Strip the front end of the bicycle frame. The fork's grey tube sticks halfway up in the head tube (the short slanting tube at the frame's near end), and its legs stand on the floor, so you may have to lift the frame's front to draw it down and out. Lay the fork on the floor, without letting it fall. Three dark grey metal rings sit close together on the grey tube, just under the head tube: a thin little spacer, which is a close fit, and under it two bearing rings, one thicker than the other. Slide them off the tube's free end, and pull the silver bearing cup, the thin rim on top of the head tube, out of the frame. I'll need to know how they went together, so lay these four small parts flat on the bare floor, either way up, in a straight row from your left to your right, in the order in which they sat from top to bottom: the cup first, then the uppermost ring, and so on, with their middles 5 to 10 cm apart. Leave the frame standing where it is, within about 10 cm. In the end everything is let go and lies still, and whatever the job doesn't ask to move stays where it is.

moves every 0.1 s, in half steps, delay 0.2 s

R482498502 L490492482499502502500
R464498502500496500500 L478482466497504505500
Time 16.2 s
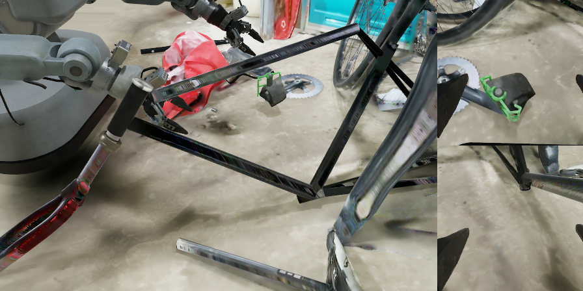C538 R477646463581559495495497400102e324589457 L527646565577558474468500405102e382604615

R429498503500492500500 L459464432492508510500
R404496502500490500500 L443454409491510512500e523486546
R383498507500488502500e414396467 L437440392489512513500e569462609
R374496507501486504500e418382468 L432440389493516512500
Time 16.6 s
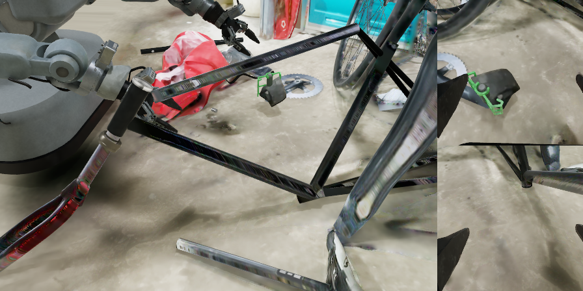C538 R468645463581558498499498400102e317581455 L521643557573561469465494406102e384603616

R370498506501486504500 L431436383493518512500
R370496506500488502500 L429438381491516512500e591472536
R369498504499486502500 L434436388490516511500
R369498502499486504500 L432438385489516513500
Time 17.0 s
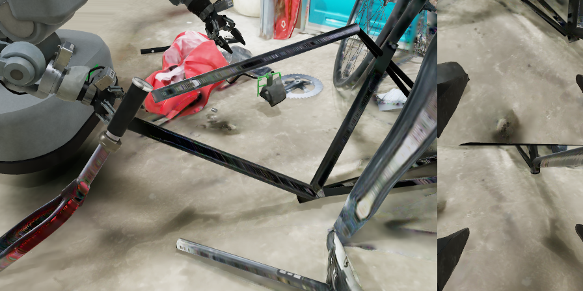C538 R441643465582558506509499400102e300556450 L506631533561567458459482411102e400597631

R372492487499484504500 L432438387489514513500e578494473
R373488477501482504500 L434434386491514512500e577498459
R390486450499484504500 L432436387489514513500
R406484434499484504500 L434436386489514513500
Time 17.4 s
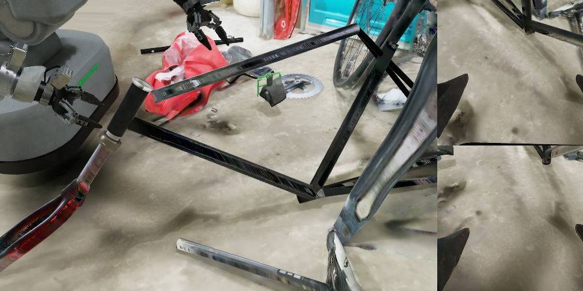C538 R417640465580557517521500402102e294533448 L492620511550570448454471416102e414596626

R440474413499482502500 L432440389489514513500e555506427
R461470398497482503500 L435436390489514513500e561498426
R491464385496484501500e515476476 L433440392489514513500
R508464379497486503500e512500481 L435442390489512513500
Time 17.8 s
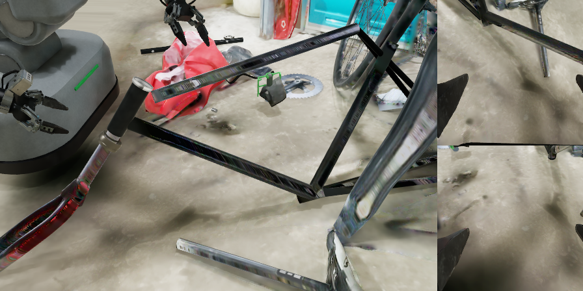C538 R405635453578557526531501405102e294519443 L479610492538570440450460423102e423597614

R524462375496488501500 L433446392489512515500e552486414
R528462382496488499500 L433444392489512515500e562474422
R522472400498490499500e516526474 L450452409492512510500
R515478414498492500500e510532483 L450458417494510510500
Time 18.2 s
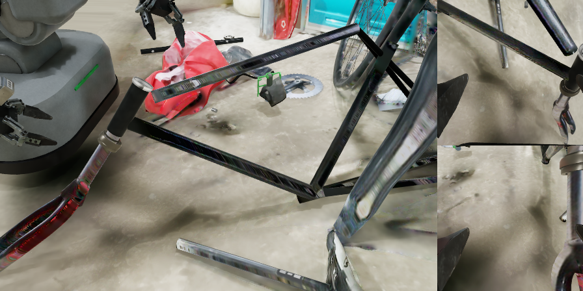C538 R407627432574558534540501409102e298517437 L465598470525568431449448431102e431597597

R517480432 L465472440496506509500e541472457
R514482447498496499500 L470476452496506507500e550464478
R507490468 L489486472
R508494471e505514495 L489490478499504502500
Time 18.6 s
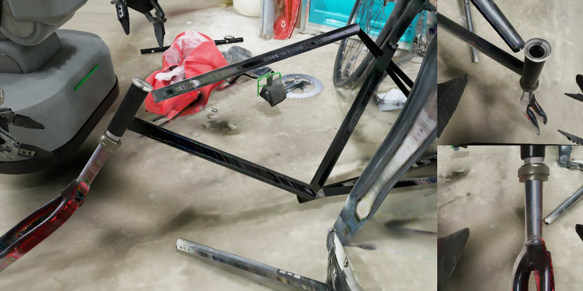C538 R410623418572558537545501411102e301520433 L456590455516566426449441437102e439593585

R505496485e500514500 L491496488e527480502
R502498491 L499500496e525480509
R497500497 L504502501
hold
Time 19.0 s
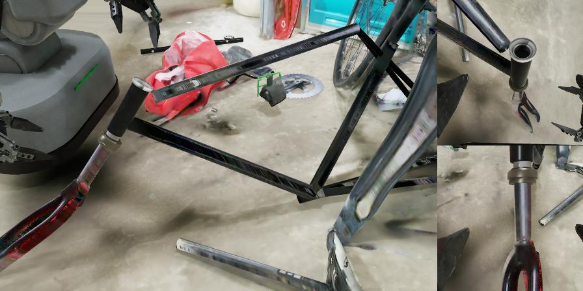C538 R411621414572558538546500411102e303522431 L454588451513565425449440438102e444589583

hold
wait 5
R515510503500498502460 L501508487500500500462
R532520507499498502460 L502514473500502500462
R560536519499498502467 L503530452500504500472e531470484
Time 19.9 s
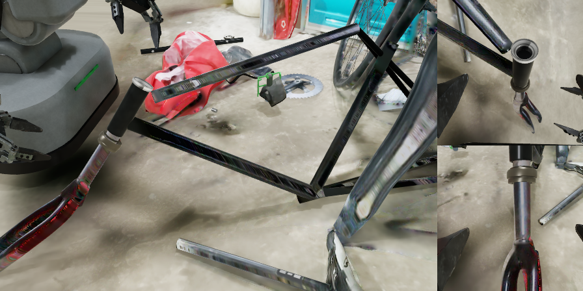C538 R411622413572558538546500411097e303523430 L454589451513565425449440438097e446587584

R575548530500498502486 L506540439500504500490e541460480
R573550538 L512548446
R563548539 L511544452
R544540531 L508536463e524472482
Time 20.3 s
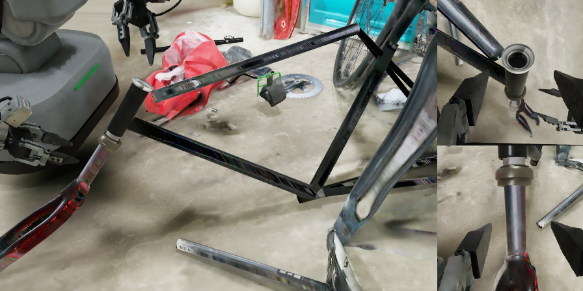C538 R423629416571560537546500411061e309526424 L455594441511565424448439440065e450583581

R534530523 L506528472e532466488
R522522515e516516490 L508520484
R517514512e511514493 L505518486
R510506506 L502508491
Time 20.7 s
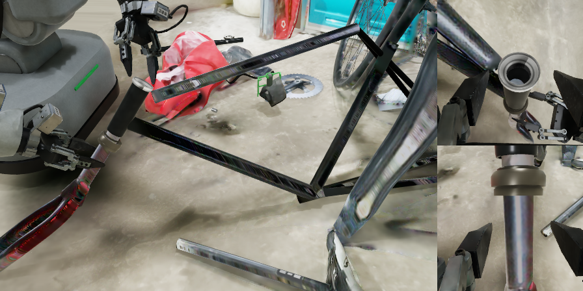C538 R431636421571560538547500412060e316530418 L456600434511565425448440440065e453579577

R505504503 L501502498e510488500
Le511488502
hold
hold
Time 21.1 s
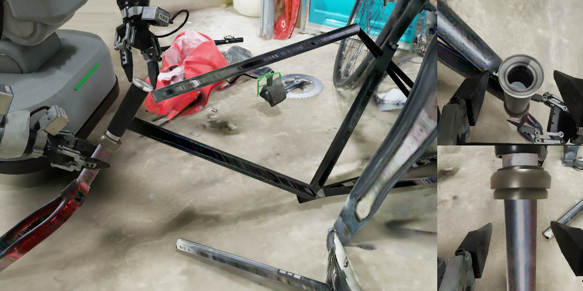C538 R433638422571560538547501412060e317531417 L456602432511565425448440440065e454578576

hold
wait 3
R500498500500500500460 L500500500500502500460
R500498500500500500460 L500500500500502500460
R500500500500500500460 L502500500500500500460
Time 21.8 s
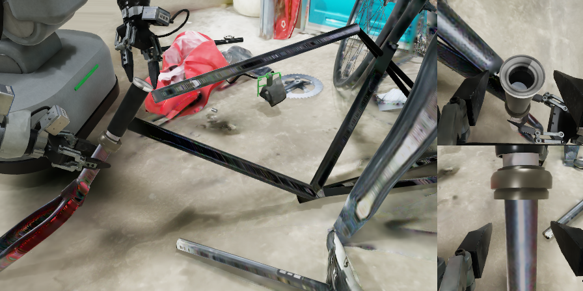C538 R433638422571560538547501412050e318531417 L456602432511565425447440440055e455577576

R498500500500500500468 L502500500500500500460
R500500500498500500472 L500500500500500500460
R500500500498500500472 L500500500500500500460
R500500500500500500472
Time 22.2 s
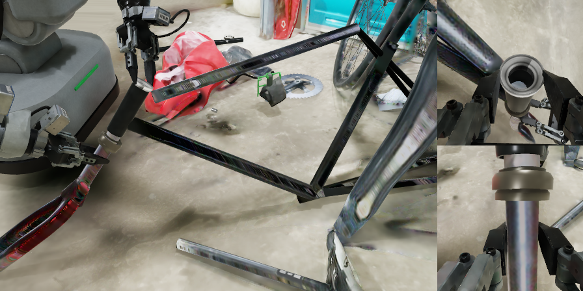C538 R433638422571560538547501412029e318531417 L456602432511565425447440440041e455577576

R497502497 L509490502
R493506497499500502490 L514480507
R495506497 L514482505
R494506493 L519476504e527470508
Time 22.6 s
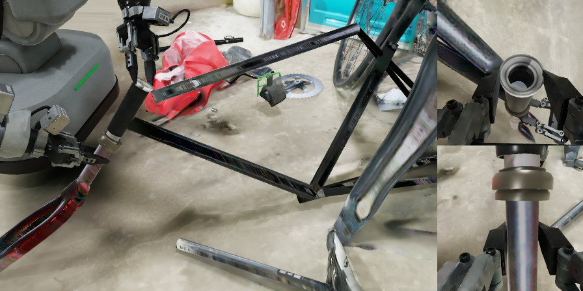C538 R433638422570560538547501412029e318531417 L456602433510566425447440440041e455576576

R492508492 L522472505e531462509
R491508490 L526470504
R493506489 L521472501
R495504495 L507486503
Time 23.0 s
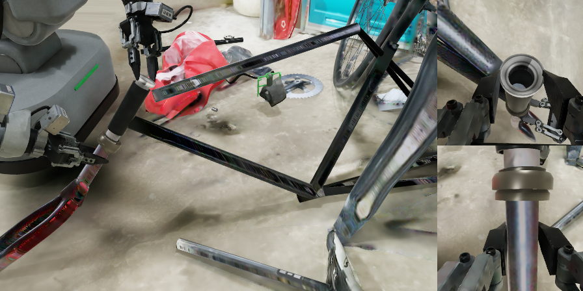C538 R432639422570560538548501412029e318531417 L458599434510566425447440440041e459572578

R495506495 L507486504e520474506
R492506494499502502490 L510484506e522468507
R495504495 L507490504
R497500497 L498496500
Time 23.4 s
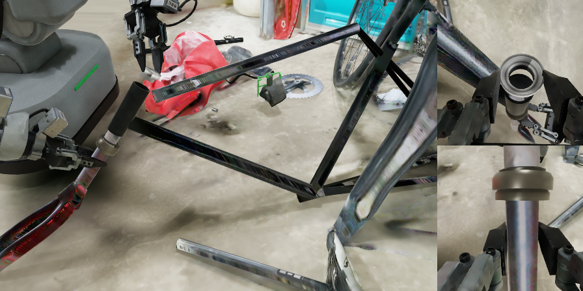C538 R431639421570561538547500412029e318531417 L461596435511565425448440440041e461569578

L496500499
L496498499
L496498499
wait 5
R496504499 L501498520503500495490
R493508496 L504496542504498493490
R488510495499500502490 L508492576507496488490
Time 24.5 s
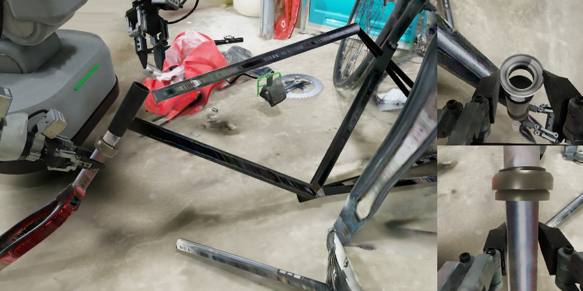C538 R431640421569562537547500412029e317531418 L461595435511565425447440440041e463567580

R486512493 L509490601508496484490
R486512493499500502490 L508510611510496481490
R486514491499500502490 L508534611510496481490
R481516490499500504490 L502568604510498483490
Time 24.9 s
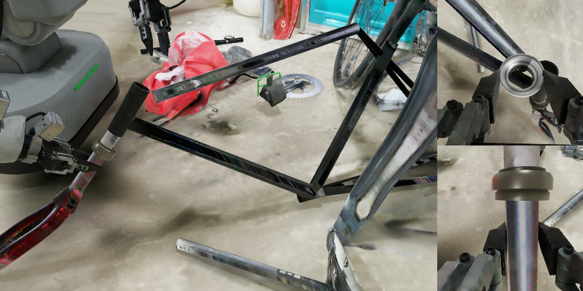C538 R429641420569562537547500412029e317531418 L464594452520568429444449435041e464566591

R481516490499498504490 L501590600511498485490
R479518491497498505490 L499606591511496487490
R479520489 L499612582512496489490
R479518489497500505490 L498616579510498489490
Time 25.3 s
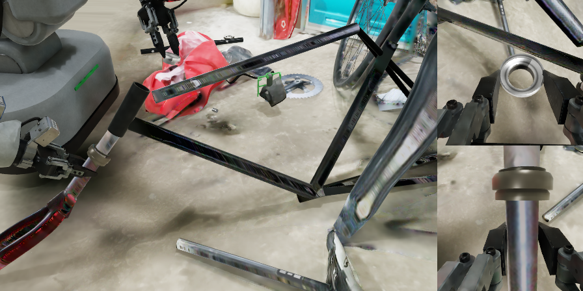C538 R425644418567565536547501412029e317531418 L467610474533569436440463429041e460568610

R476518487 L502618580510496489490e447534564
R476518487499500504490 L501622584512496489490e444534558
R474520488497500505490 L501624582512496489490
R474518502497496505490 L503622583512496489490
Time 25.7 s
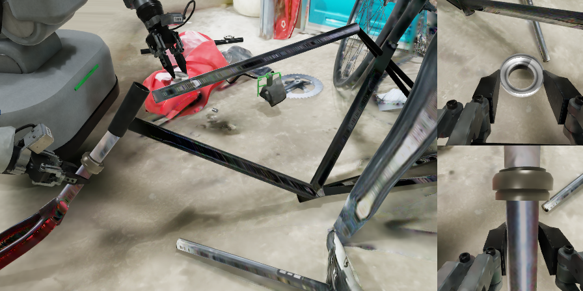C538 R422647416566567535547500412029e317530418 L468628487540569440438472427041e453571621

R476512520499492502490 L503622583512496489490
R476510545500486502490 L506624585512494489490e451522536
R476512563500484502490 L506624587512494489490e448526531
R481514574499482502490 L504624587512494489490
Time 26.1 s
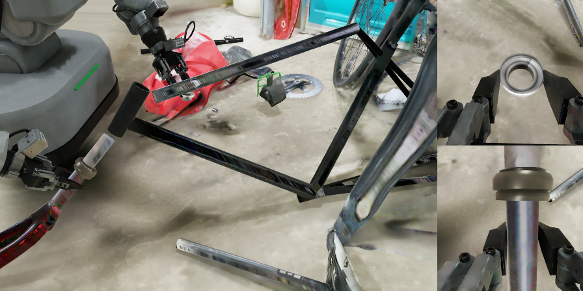C538 R417650417563569536550500413029e317530418 L470650502548569445438482423041e445575630

R483518574499484504490 L507624589512496489490
R489520575499484504490 L506624585512496489490
R493522574499484504490e507508496 L508622586512496489490
R497520566499488504490e507510496 L503612563510496491490e459536491
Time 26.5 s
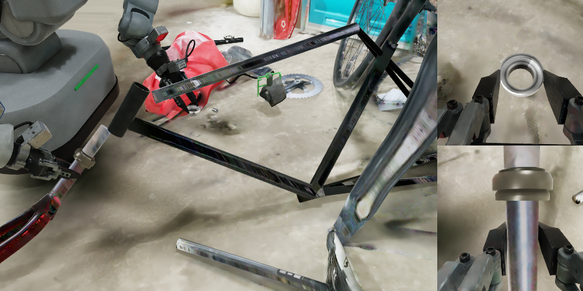C538 R412655431556572542560500420029e317529417 L472675520557567452440494420041e436580633

R505514554499490502490 L500602543507498494490e459540483
R506508544500492500490 L499578521
R508504535500494500490 L504562516
R511498522 L503542505
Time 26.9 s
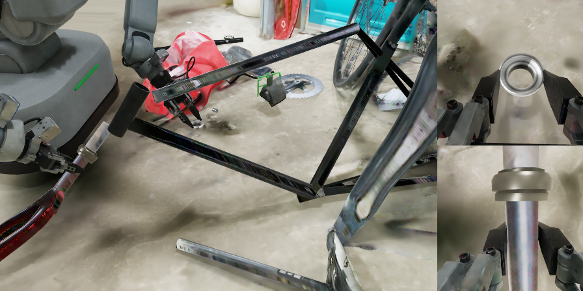C538 R410659440550575544565501424029e318530417 L472692527560566455440499420041e431585631

R510494516 L501532506
R511492510 L499518506
R510492508 L499508504
R510492508 L497508505
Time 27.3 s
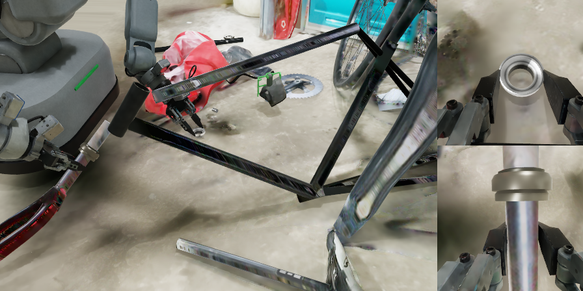C538 R410660442549575544566501425029e319530416 L473699528561565455441499419041e429588628

R510494508 L497508505
R508494506 L497508505
R507496504 L497506505
R505496503 L497506507
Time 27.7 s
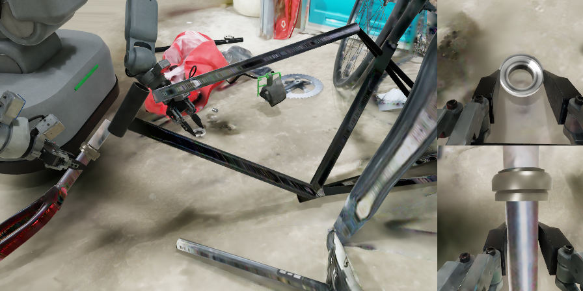C538 R410660443549575544566501425029e319530416 L473699528561565455441499419041e429589628

L497506507
L497506505
L497506505
L497506505
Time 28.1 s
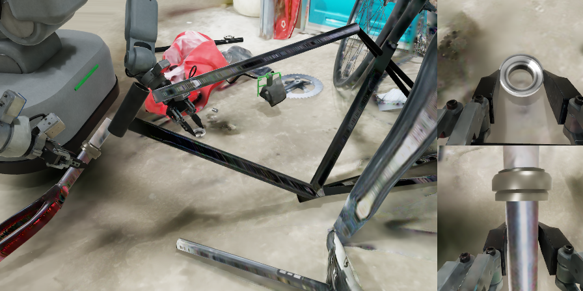C538 R411659444549575545567501425029e319530416 L473699528561565455441499419041e429589628

L497506505
L497506505
L497506505502500501528
L497506505502500501528
L497504505502500500525
L500498500500500500509
L500478500
L500458500
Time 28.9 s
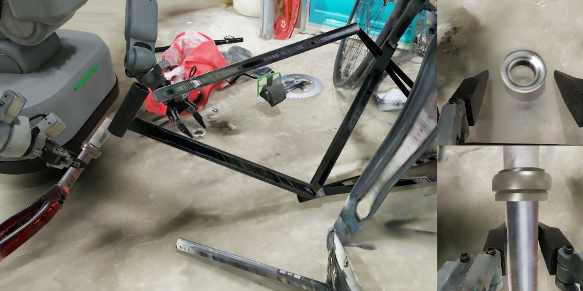C538 R411659444549574545567501425029e319530416 L473700529560566456441500419067e429588628

L495432487497500503500
L486418475493502506500
L461412441484508518500
L444414419478512528500
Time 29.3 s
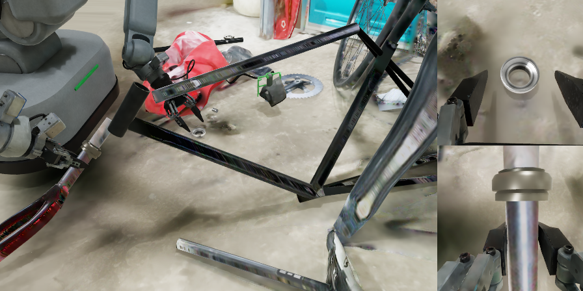C538 R411659444549574545567501425029e319530416 L471692528559568455441499420067e430585632

L434414403472514531500e498488519
L432418403473514533500e493496512
L429422408473512535500
L429422408473512533500
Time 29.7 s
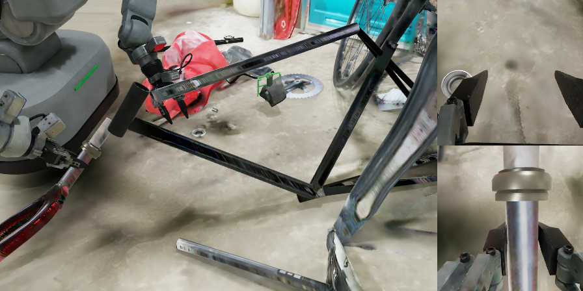C538 R411659444549574545567501425029e319530416 L457676511537570439437471428067e432582636

L430422406473514533500
L432422403473514533500
L434422405475514533500
L431424407475514533500e492526467
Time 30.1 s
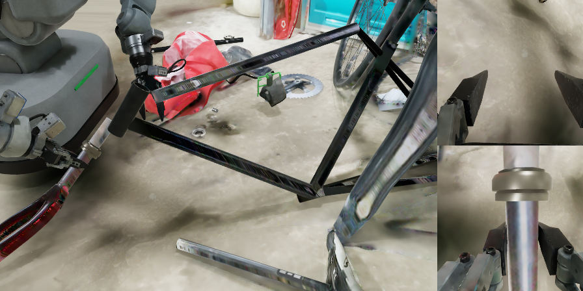C538 R411659444549574545567501425029e319530416 L441662492513564424442443442067e432583634

L432422405473514533500e487532462
L431428407475512535500
L441452407480510527500
L449472405482508521500
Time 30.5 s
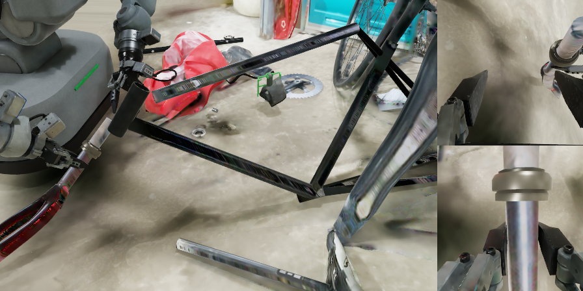C538 R411659444549574545567501425029e319530416 L425647473490550414455421460067e431588625

L464506410491504512500
L478528417497502507500
L487532435e478530433
L491530453e478524450
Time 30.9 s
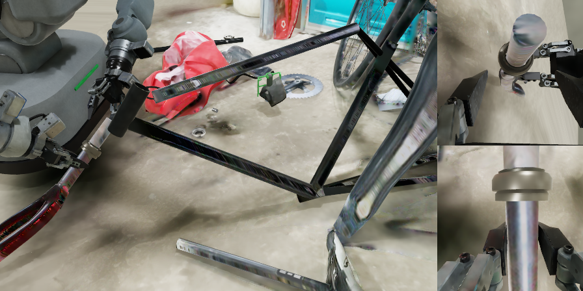C538 R411659444549574545567501425029e319530416 L417644457482541411461413468067e430594613

L498522467
L500514475
L501506487
L501502496
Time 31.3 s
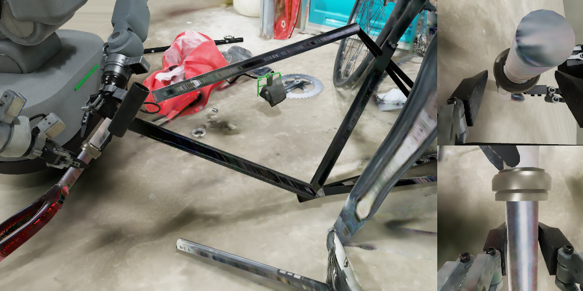C538 R411659444549574545567501425029e319530416 L415649447481541411462413468067e428598603

hold
hold
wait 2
L500498500500500498460
L500498500500500498460
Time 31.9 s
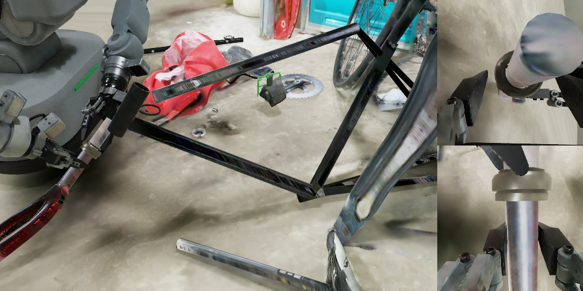C538 R411659444549574545567501425029e319530416 L415650447481541411462413468067e427598602

L498498500500500500460
L498498499500500500460
L498498500500500500460
L498498500500500500460
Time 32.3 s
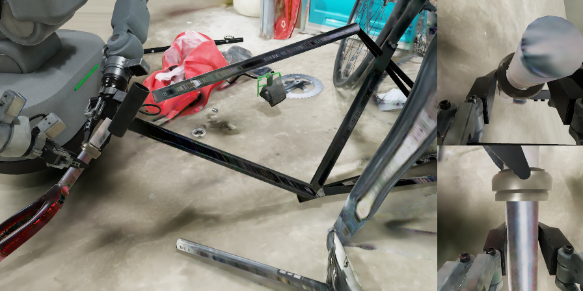C538 R411659444549574545567501425029e319530416 L416650446482541411462414468048e427598602

L500498502505498495490
L503496503511498487490
L505492505511498485490
L510488506509498488490
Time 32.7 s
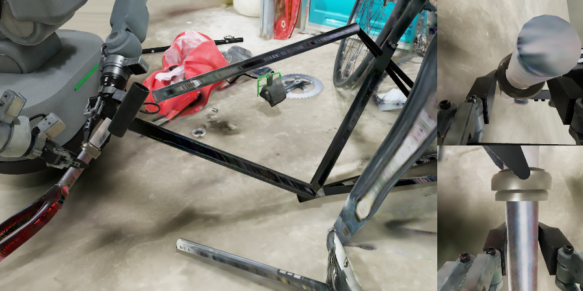C538 R411659444549574545567501425029e319530416 L416650447484544412460415465048e428598602

L514484509504498493490
L520480514
L522480513
R499502496 L521480511
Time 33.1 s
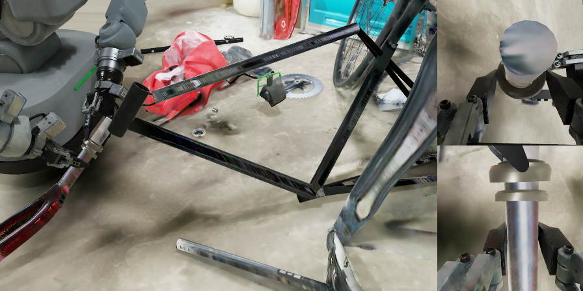C538 R411659444549574545567501426029e319530416 L417648449488550414455420460048e428598603

R499502496 L514488507
R499502496 L509494502
L496504493494502508490
L488512484487504515490
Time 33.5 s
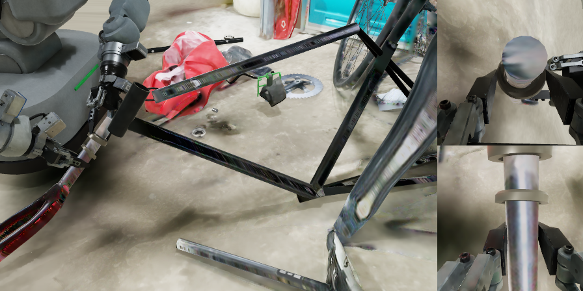C538 R411659444550574545567501426029e319530416 L420646451488550414455420460048e429597605

L479522480482506521490
L472526478481506523490
L480520486489504515490
L488510493499502506490
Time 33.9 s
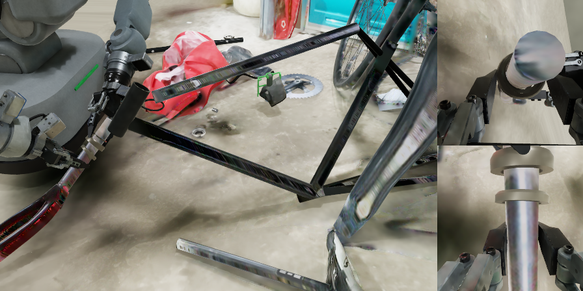C538 R411659443550574545566500425029e319530416 L418648448481539410462413470048e429597604

L493500497
L496498499
L498498499
L498498499
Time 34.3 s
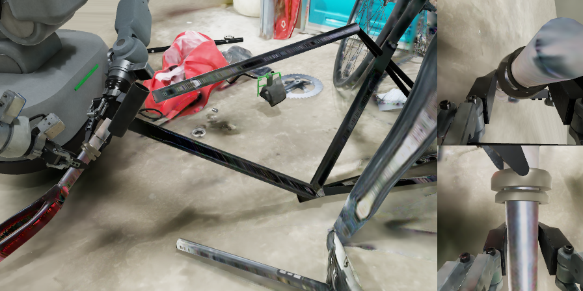C538 R411659443550574545566501425029e319530416 L416650446479536409466410472048e427598602

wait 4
L498498499498500500514
L498498499498500500509
L505492505501498498507
L515490513505496495500
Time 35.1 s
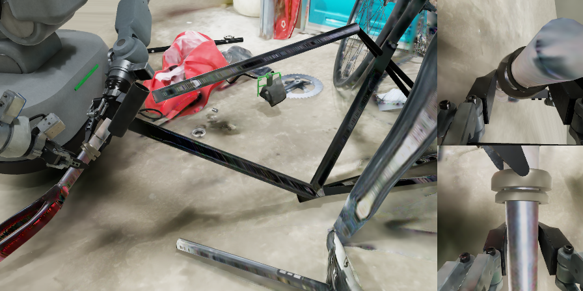C538 R411659443550574545567501425029e319530416 L416650446478536409466410473052e428598602

L522484515504494493500
L528482516504494493500
L528484514505494495500
L528486512503494495500
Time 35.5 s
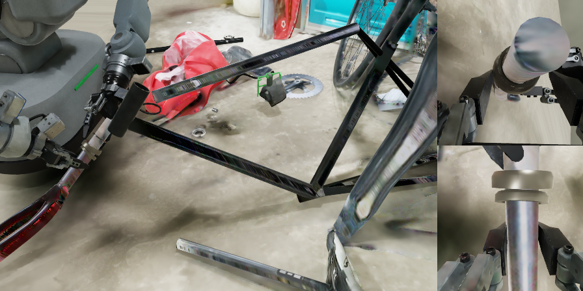C538 R411659443550574545567501425029e319530416 L416647448481540410464412469056e428598604

L520494508
L518504506
L515506505
L515506505
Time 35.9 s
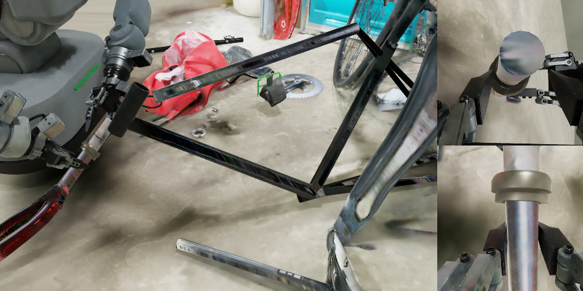C538 R411659443550574545567501425029e319530416 L418645449482540410463413468056e428597606

L515506505
L515508505
L513506503
L509504502
L505502503
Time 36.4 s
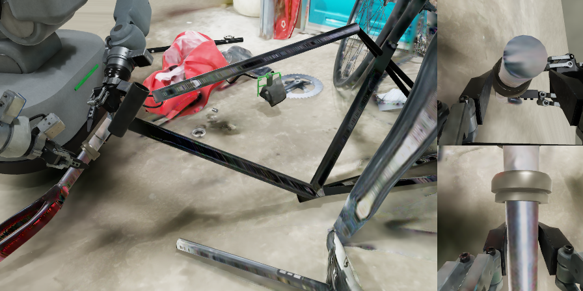C538 R411659443550574545567501425029e319530416 L419645450483541410463413467056e428597606

L502502501
hold
hold
hold
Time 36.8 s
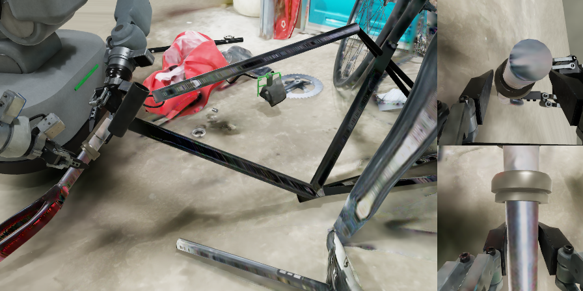C538 R411659443550574545567501425029e319530416 L420645450484541410463413467056e429597606

L500500500500500500460
L500500500500500500460
L500500500500500500460
L498496499500500500465
L498498499500500500465
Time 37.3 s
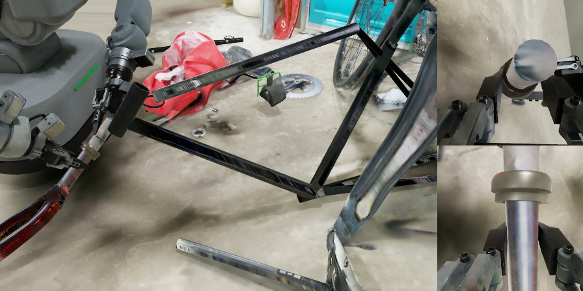C538 R411659443550574545567501425029e319530416 L420646450484542411463413466036e429597607

L498498499500502500465
L505494505503502495490
L512488509508502490490
L518480516511500487490
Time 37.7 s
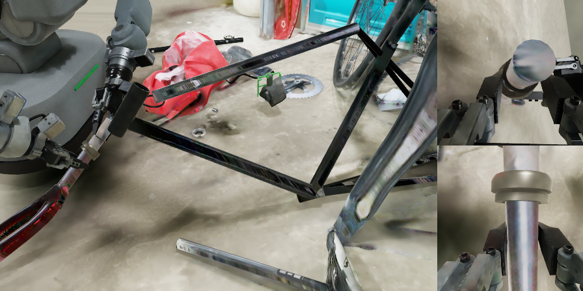C538 R411659443550574545567501425029e319530416 L420646450484542411462414466036e429597607

L521476520511500485490
L534466529504500491490
L541456535
L553456551503500495490
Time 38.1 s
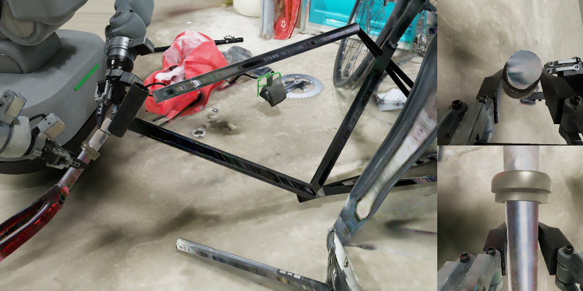C538 R411659444549574545567501425029e319530416 L425641454488549414455420460036e433594610

L558458564508500492490
L560474580515498484490
L560486587520496479490e508466560
L554526588523496476490e502474551
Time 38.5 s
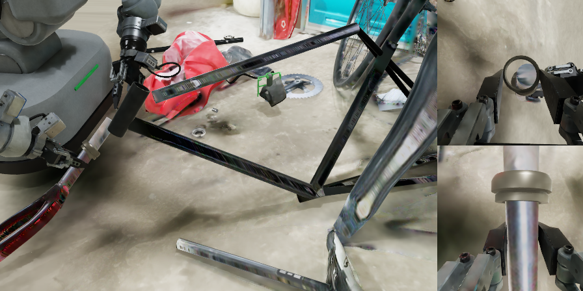C538 R411659444550574545567501425029e319530416 L434635465490554416452424457036e436589618

L557554583524496472490
L551590578528496473490
L546606571528496473490
L545616569530494472490
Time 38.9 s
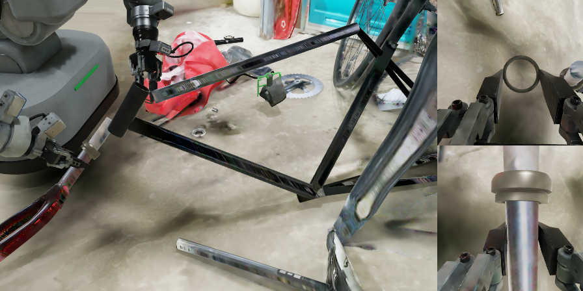C538 R411659444550574545567501425029e319530416 L448644484506569428440445443036e437583628

L546622573531494474490
L542622572529496475490
L544622572529494475490
L542622572531494476490e473528482
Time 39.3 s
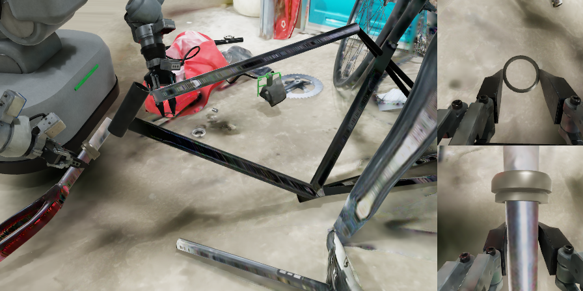C538 R411659444550574545567501425029e319530416 L458662495522577440433467433036e436584628

L539620571529494475490e469534474
L530612557523494482490
L519606545518496488490
L510582524511498493490
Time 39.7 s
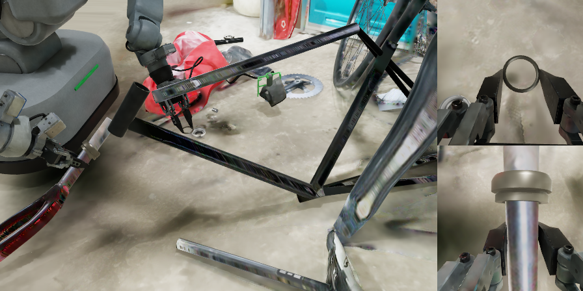C538 R411659444550574545567501425029e319530416 L467684507539581456432493427036e433588624

L498568517506500499490
L496546509
L496536509
L495522505
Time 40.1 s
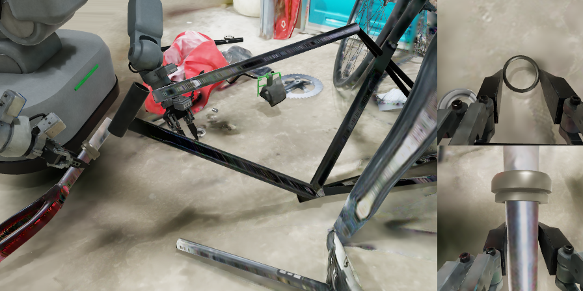C538 R411659444550574545567501425029e319530416 L469698511543582461433500426036e431592619

L495512505e488506501
L495506503e490504502
L497504503
L499502504
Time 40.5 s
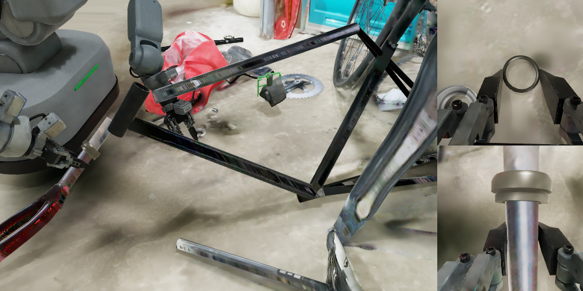C538 R411659444550574545567501425029e319530416 L469701511543582461433500426036e430593618

L499502504
L499502502
L499502502
hold
L499502502500500500529
L498500500500500500529
L500500500500500500525
L500500500500500500509
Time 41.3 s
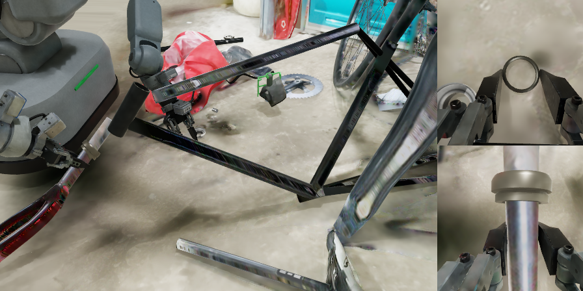C538 R411659444550574545567501425029e319530416 L469701511543582462433500426046e429593618

L500480500
L500458500
L493430487495502505500
L486412475490502509500
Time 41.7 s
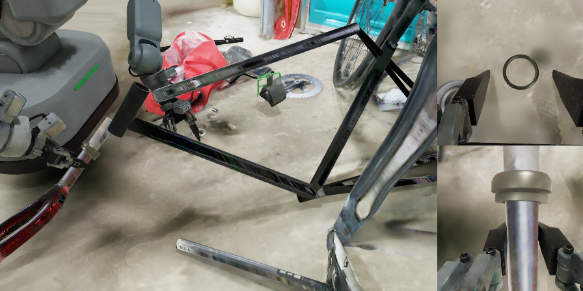C538 R411659444550574545567501425029e319530416 L468699512542583462433500426063e430592620

L463404447476504520500
L437408425467506533500
L427410419463508535500e487496524
L427410419463508535500e483500516
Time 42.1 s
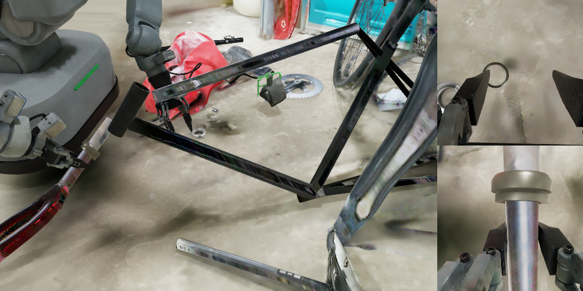C538 R411659444550574545567501425029e319530416 L459683504528582450433480429063e430589625

L422416422462506540500
L424418421462508540500
L425420425464508537500
L425422425464506537500
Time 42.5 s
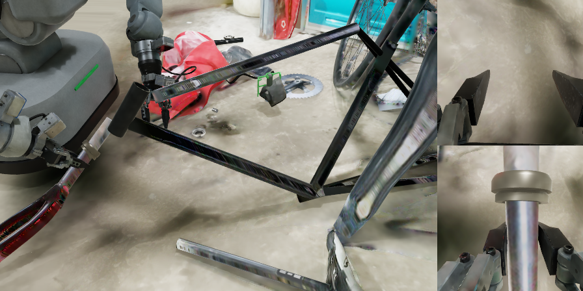C538 R411659444550574545567501425029e319530416 L445668489506572431439448441063e429589628

L419422420464506539500
L422424422466508539500
L433446417472506531500
L442468413477504524500
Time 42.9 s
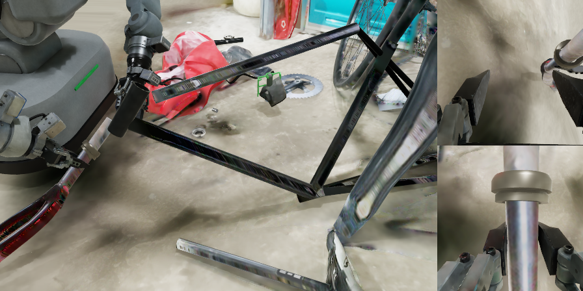C538 R411659444550574545567501425029e319530416 L429652474484550415455420461063e427592624

L457498414487502513500
L469522419496500507500
L480526435
L484524450
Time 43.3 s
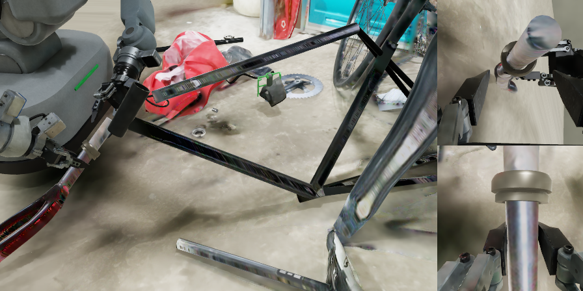C538 R411659444550574545567501425029e319530416 L418647456476535409467409474063e424597612

L492520467
L492512475
L495506489
L497502497
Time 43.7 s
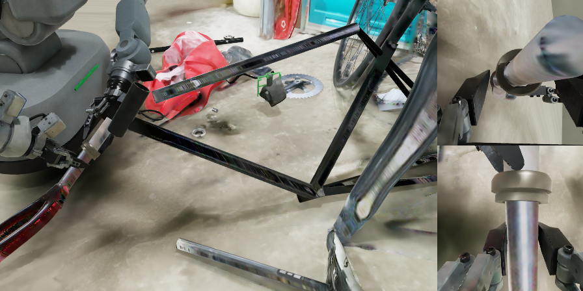C538 R411659444550574545567501425029e319530416 L415650447476534409468409474063e423600602

hold
hold
hold
L500500498500502498460
L500500498500502498460
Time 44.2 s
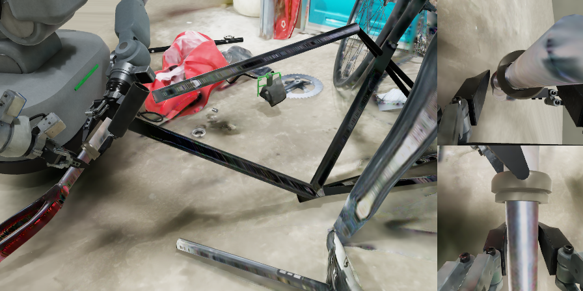C538 R411659444550574545567501425029e319530416 L415651446476535409468409474063e423600601

L500498498500500500460
L502498500500500500460
L502498500500500500460
L500500500500500500460
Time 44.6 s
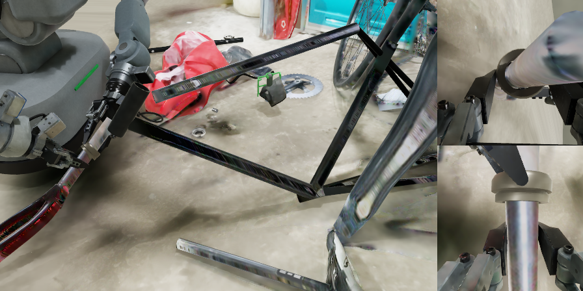C538 R411659444550574545567501425029e319530416 L415651446475535409467409474050e423600601

L505494503506498492490
L510490508511496485490
L515482511514494480490
L515480513515492478490
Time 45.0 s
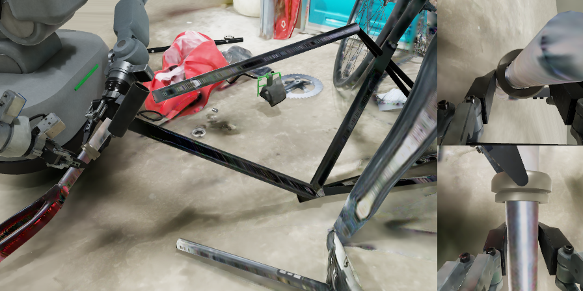C538 R411659444550574545567501425029e319530416 L415651446477538411464411471050e423600601

L521474518510494483490
L526468523506498490490
L540460532
L550450537
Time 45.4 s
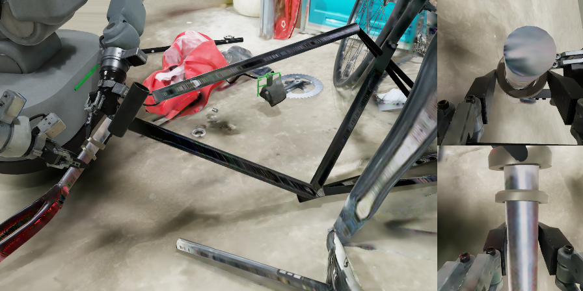C538 R411659444550574545567501425029e319530416 L418647449486549414455419461050e424599604

L555448542
L555446542
L563454559504498491490
L571464574510498483490
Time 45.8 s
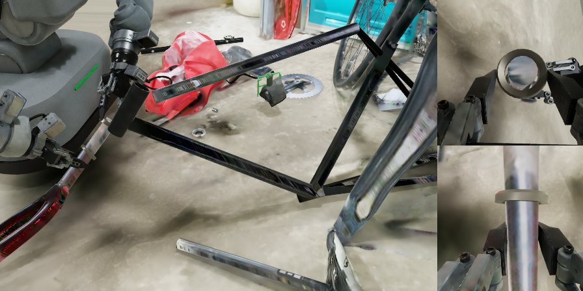C538 R411659444550574545567501425029e319530416 L427639457486550415455420460050e428596612

L569486576517500477490e543452553
L564504569519500475490e545452543
L558550562524502470490
L555590557527502467490
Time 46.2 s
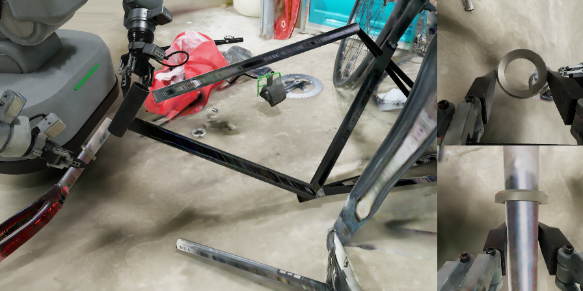C538 R411659444550574545567501425029e319530416 L442635473495561421444432452050e434588622

L549618550529500468490
L546628547531498468490
L543630541529500468490
L541630542529500468490
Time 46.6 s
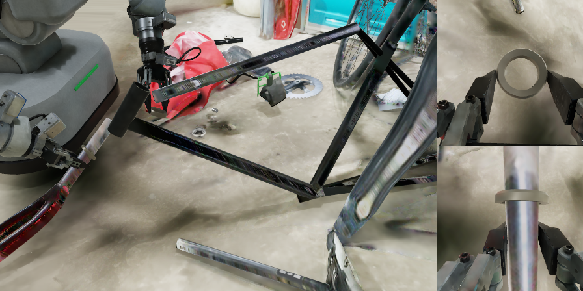C538 R411659444550574545567501425029e319530416 L452653482510573432432455442050e438586623

L544634547531498468490
L539632544530500470490
L527620537524500478490
L522610532519498483490
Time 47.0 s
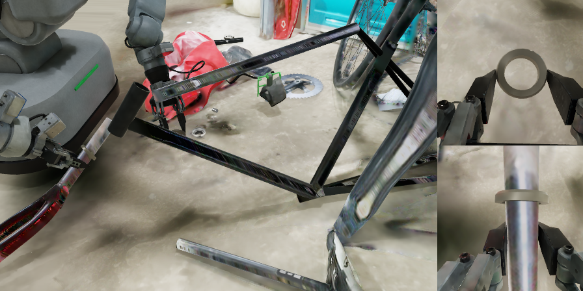C538 R411659444550574545567501425029e319530416 L462677490528581448425485436050e437589615

L511588520510500491490
L503568512
L502546508e480514486
L497534505e481514490
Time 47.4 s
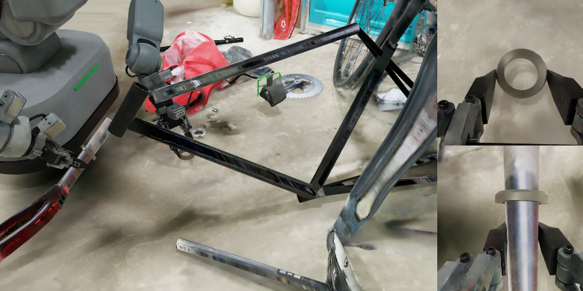C538 R411659444550574545567501425029e319530416 L466695494537582456424499435050e435593608

L497520503
L500506502
hold
hold
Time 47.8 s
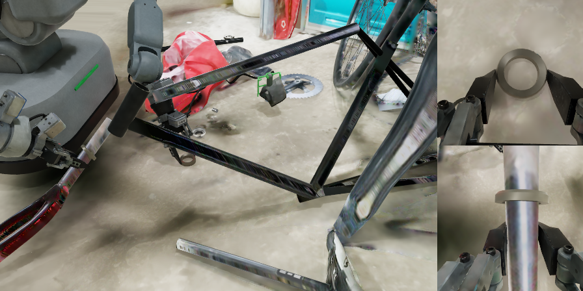C538 R411659444550574545567501425029e319530416 L466701495537582457424500435050e433595606

hold
L500500500500498500515
L500500500500500500515
L500500498500500500513
L500498498500500500505
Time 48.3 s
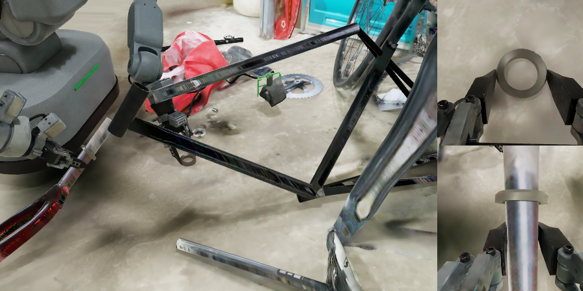C538 R411659444550574545567501425029e319530416 L466701495537582457424500435054e433595606

L500480500
L500460500
L492434494495500505500
L484416485490500511500
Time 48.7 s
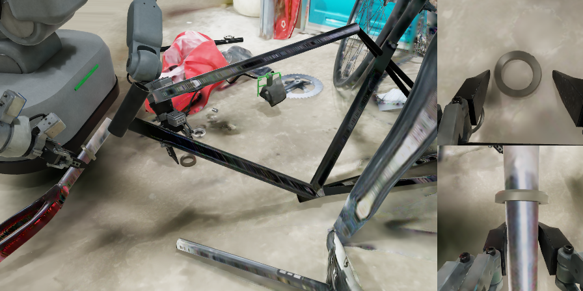C538 R411659444550574545567501425029e319530416 L465699494537583457424500435063e433594607

L459408467477500524500
L437408451467502535500
L428416449466502539500
L424420450467502541500e481500531
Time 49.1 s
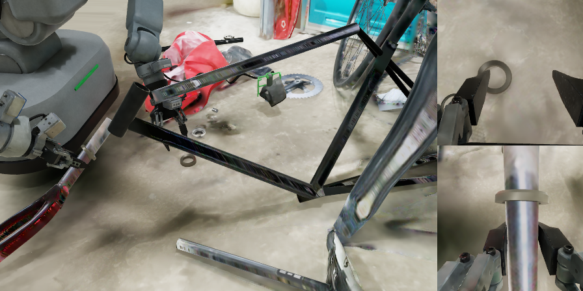C538 R411659444550574545567501425029e319530416 L458684490526581448425483436063e434592614

L423424451465502541500e475504526
L423426452465500541500
L425428454467500541500
L423426452467500543500
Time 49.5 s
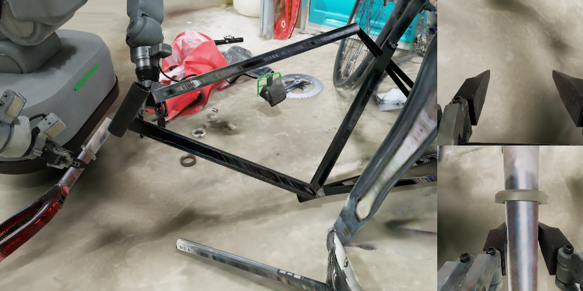C538 R411659444550574545567501425029e319530416 L442668479502570428435446446063e431591620

L425430454467500541500
L427434452468502540500
L435458441475502533500
L447478430481500525500
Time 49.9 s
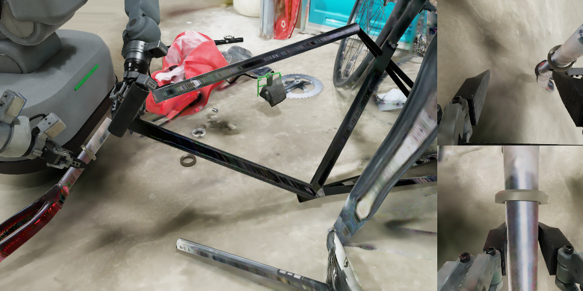C538 R411659444550574545567501425029e319530416 L426652469483548414455418464063e427593620

L460504425491500514500
L472524424497500507500
L481528439
L486528456
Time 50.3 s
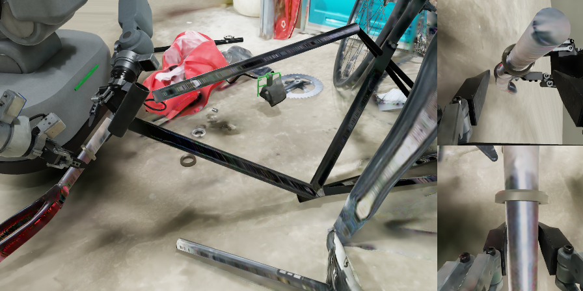C538 R411659444550574545567501425029e319530416 L417648454477534409467409475063e423598611

L492522473
L493516479
L496510491
L497506497
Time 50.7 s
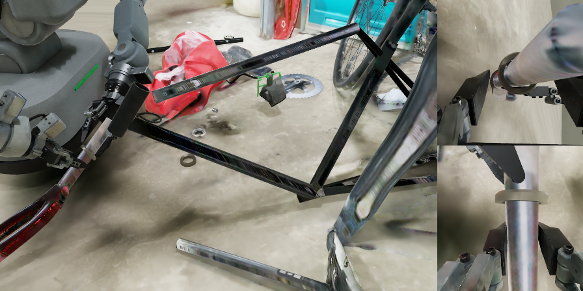C538 R411659444550574545567501425029e319530416 L414652446476534409468409475063e422601601

L498504500
L498504500
hold
hold
hold
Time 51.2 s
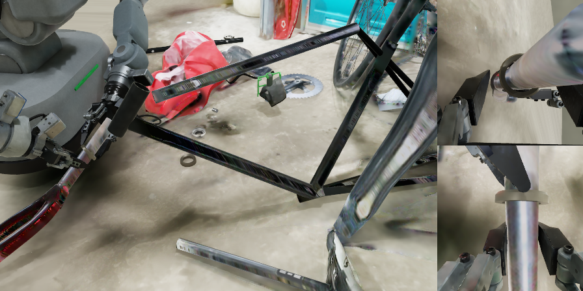C538 R411659444550574545567501425029e319530416 L414652445476534409468409474063e422601600

hold
hold
L498500500500500500460
L500500500500500500460
L500500500500500500460
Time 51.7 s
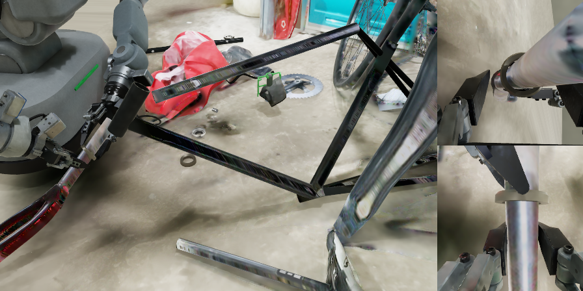C538 R411659444550574545567501425029e319530416 L414653445476534409468409474058e422601600

L500500502500500500460
L500500502500500500460
L500500500500500500460
L503496503506498492490
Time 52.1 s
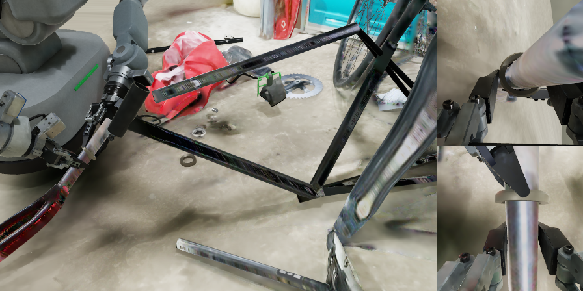C538 R411659444550574545567501425029e319530416 L414652445476534409468409475045e422601600

L508492508513496485490
L513484511516494480490
L516480515517494477490
L521474518510496483490
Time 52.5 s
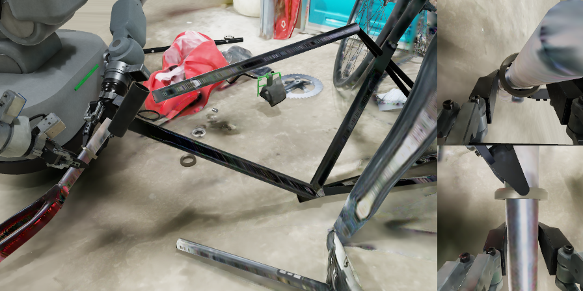C538 R411659444550574545567501425029e319530416 L415652445481541411462413468045e422601601

L526468523506498490490
L540458532
L550448537
L555446540
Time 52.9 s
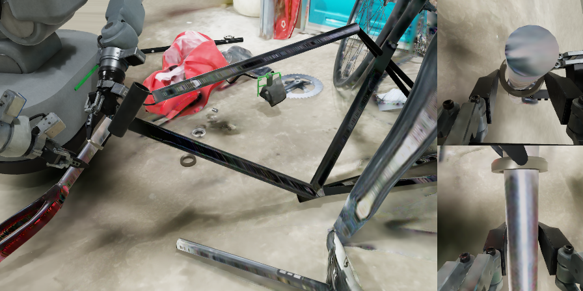C538 R411659444549574545567501426029e319530416 L418647450487550414455420460045e423599605

L555444540
L565450548503500493490
L577454556505502488490
R502510501 L582474559512504481490
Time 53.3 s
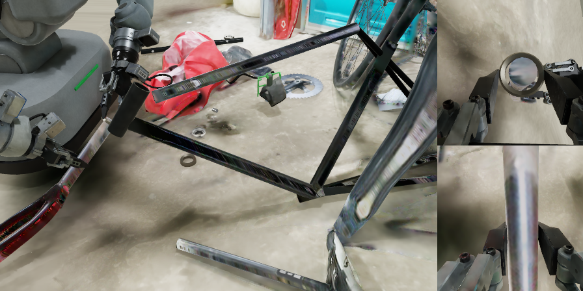C538 R411659444550574545567501426029e319530416 L428638458487551415455421460045e428595613

R503520505497500503490 L582486552514504474490e559450531
R504536509494498508490 L569528541519506469490e556456511
R506546515492498510490 L562566535525508465490
R509552519492498510490 L547608526529508464490
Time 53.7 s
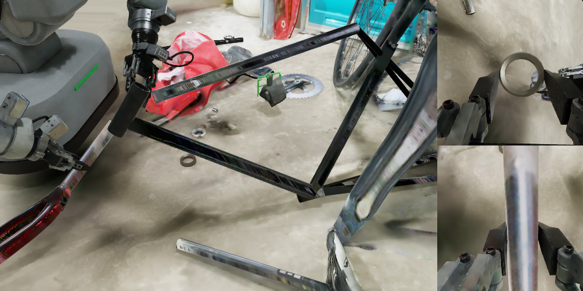C538 R412662443549576543566500425029e321532415 L444636469493560420443432454045e436588619

R510556518492498510490 L543626515528508463490
R510558516492498510490 L534636513528508463490
R510560514492498510490 L536638514530508462490e516506439
R509556510494500510490 L536638514531508464490e511510432
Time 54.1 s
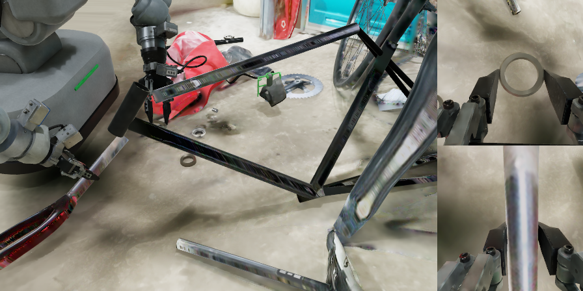C538 R414672446543582538566500425029e326538413 L453657474507574433425460447045e442586614

R509550510494500510490 L540636513530508462490
R504542509494500508490 L532624515524504472490
R502534510495498505490 L520614514518504479490
R500526508497500505490 L511588512510502489490
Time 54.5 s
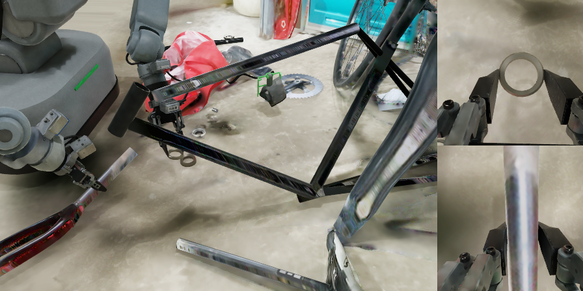C538 R416683447538586533566500425029e328548415 L461682475525581447416491447045e443589601

R499522506 L504568509
R499518506499500502490 L503546505
R497516507 L503532503e481514490
R497510507 L500516500e485510495
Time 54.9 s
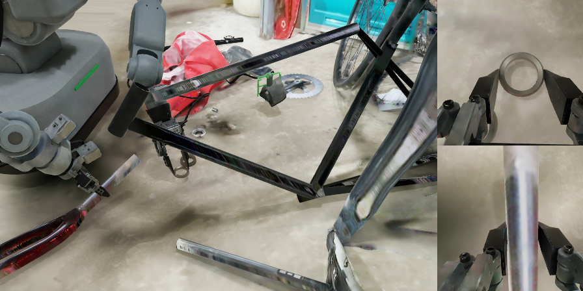C538 R416688447536588531566500425029e329553417 L462698477530582452415500448045e440592593

R497504505 L500506500
R497502505
R497500505
R497500505
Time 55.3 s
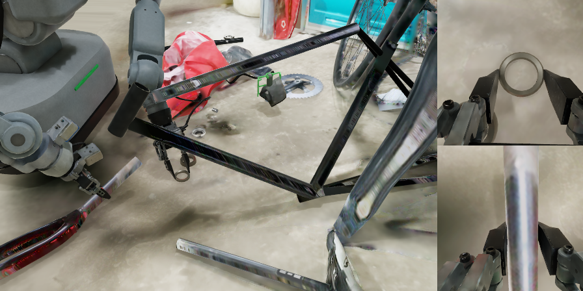C538 R416689447535588531566500425029e329555418 L462701477530582452415500448045e438593592

R497502505
R497502505
R497500503
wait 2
R499500502500500502532 L500500500500500500520
R499500502500500502532 L500500500500500500520
R500498502500500500527 L500498500500500500518
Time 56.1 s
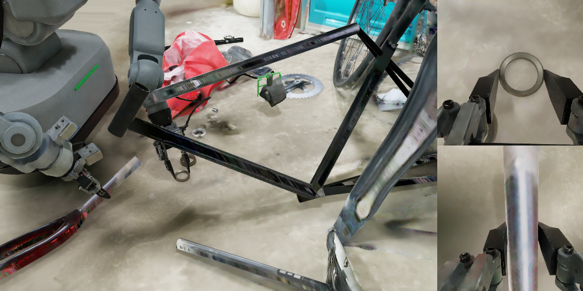C538 R416690448535589531566500425031e329555418 L463701477530582452415500448045e437593592

R500498500500500500510 L500498500500500500507
R495490495 L500480500
R492482492 L500464500
R484464485 L499440506500496500500
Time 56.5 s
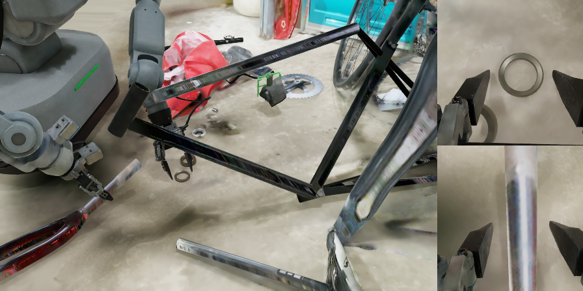C538 R416689448535589531566501425058e329554417 L462701477529583452415500448063e438593593

R479448482 L497424515500494498500
R476436477 L483418543498486499500
R476430475 L469422569496478501500
R481434474 L455432587497474503500
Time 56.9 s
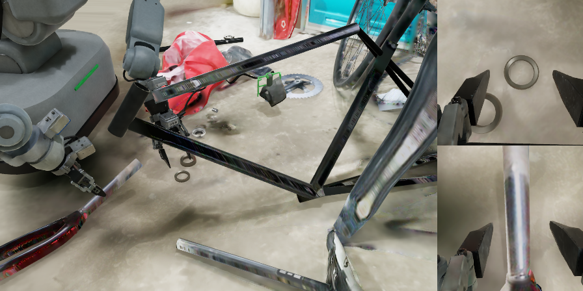C538 R413679444535588531566501425059e329542413 L462687482534582454418502443063e437592602

R486442477 L448434586497474503500
R489452480 L456442574499476502500
R493460481 L461452563499480502500
R494470485 L474462545496486501500
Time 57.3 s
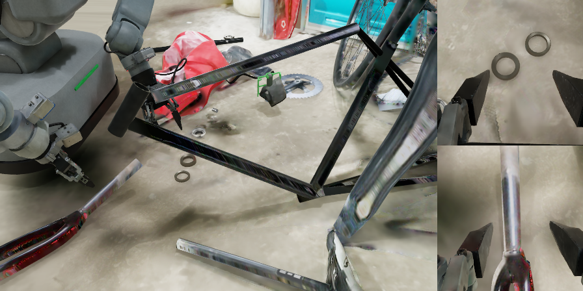C538 R411668439534589531566501425059e328530410 L456677498541583461429501430064e432592615

R497478486 L480474538498488500500
R496484491 L488482528500492500500
R496486493 L488486519500494500500
R497492497 L495492514
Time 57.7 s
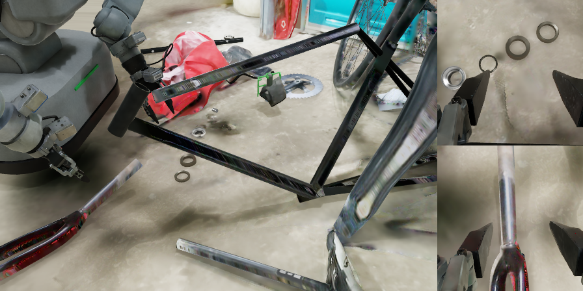C538 R410663437535588531566501425059e324527412 L451670508544582464436500423064e427592623

L497496505
hold
R496502499
hold
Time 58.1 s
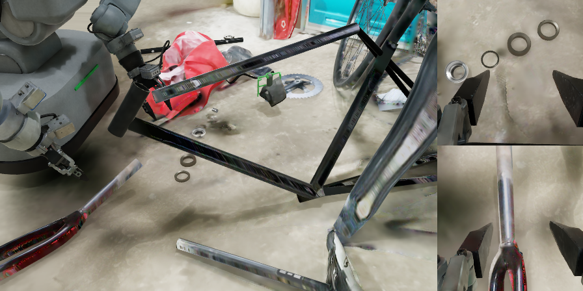C538 R410661436535589531566500425059e323526413 L450669509545582465438500422064e425592625

hold
hold
hold
hold
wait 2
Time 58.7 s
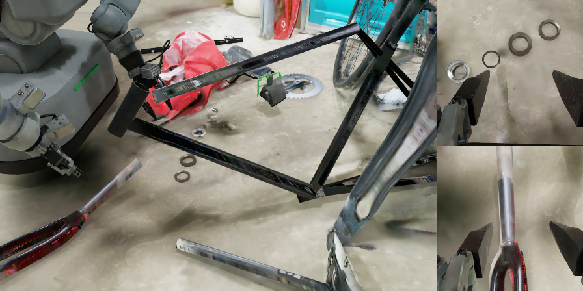C538 R410661436535589531566500425059e323526413 L450669510545582465438501422064e425592625

hold
hold
hold
hold
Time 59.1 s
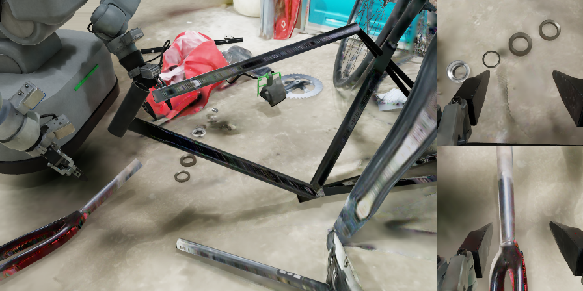C538 R410661436535589531566500425059e323526413 L450669510545582465438501422064e425592625

hold
hold
hold
hold
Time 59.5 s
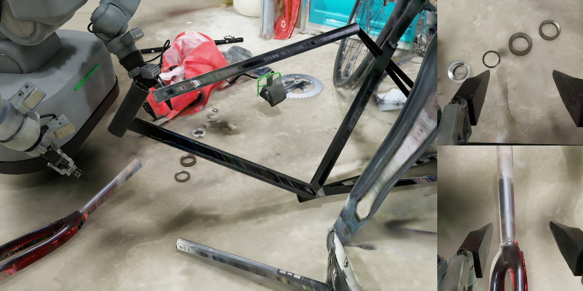C538 R410661436535589531566500425059e323526413 L450669510545582465438501422064e425592625

done
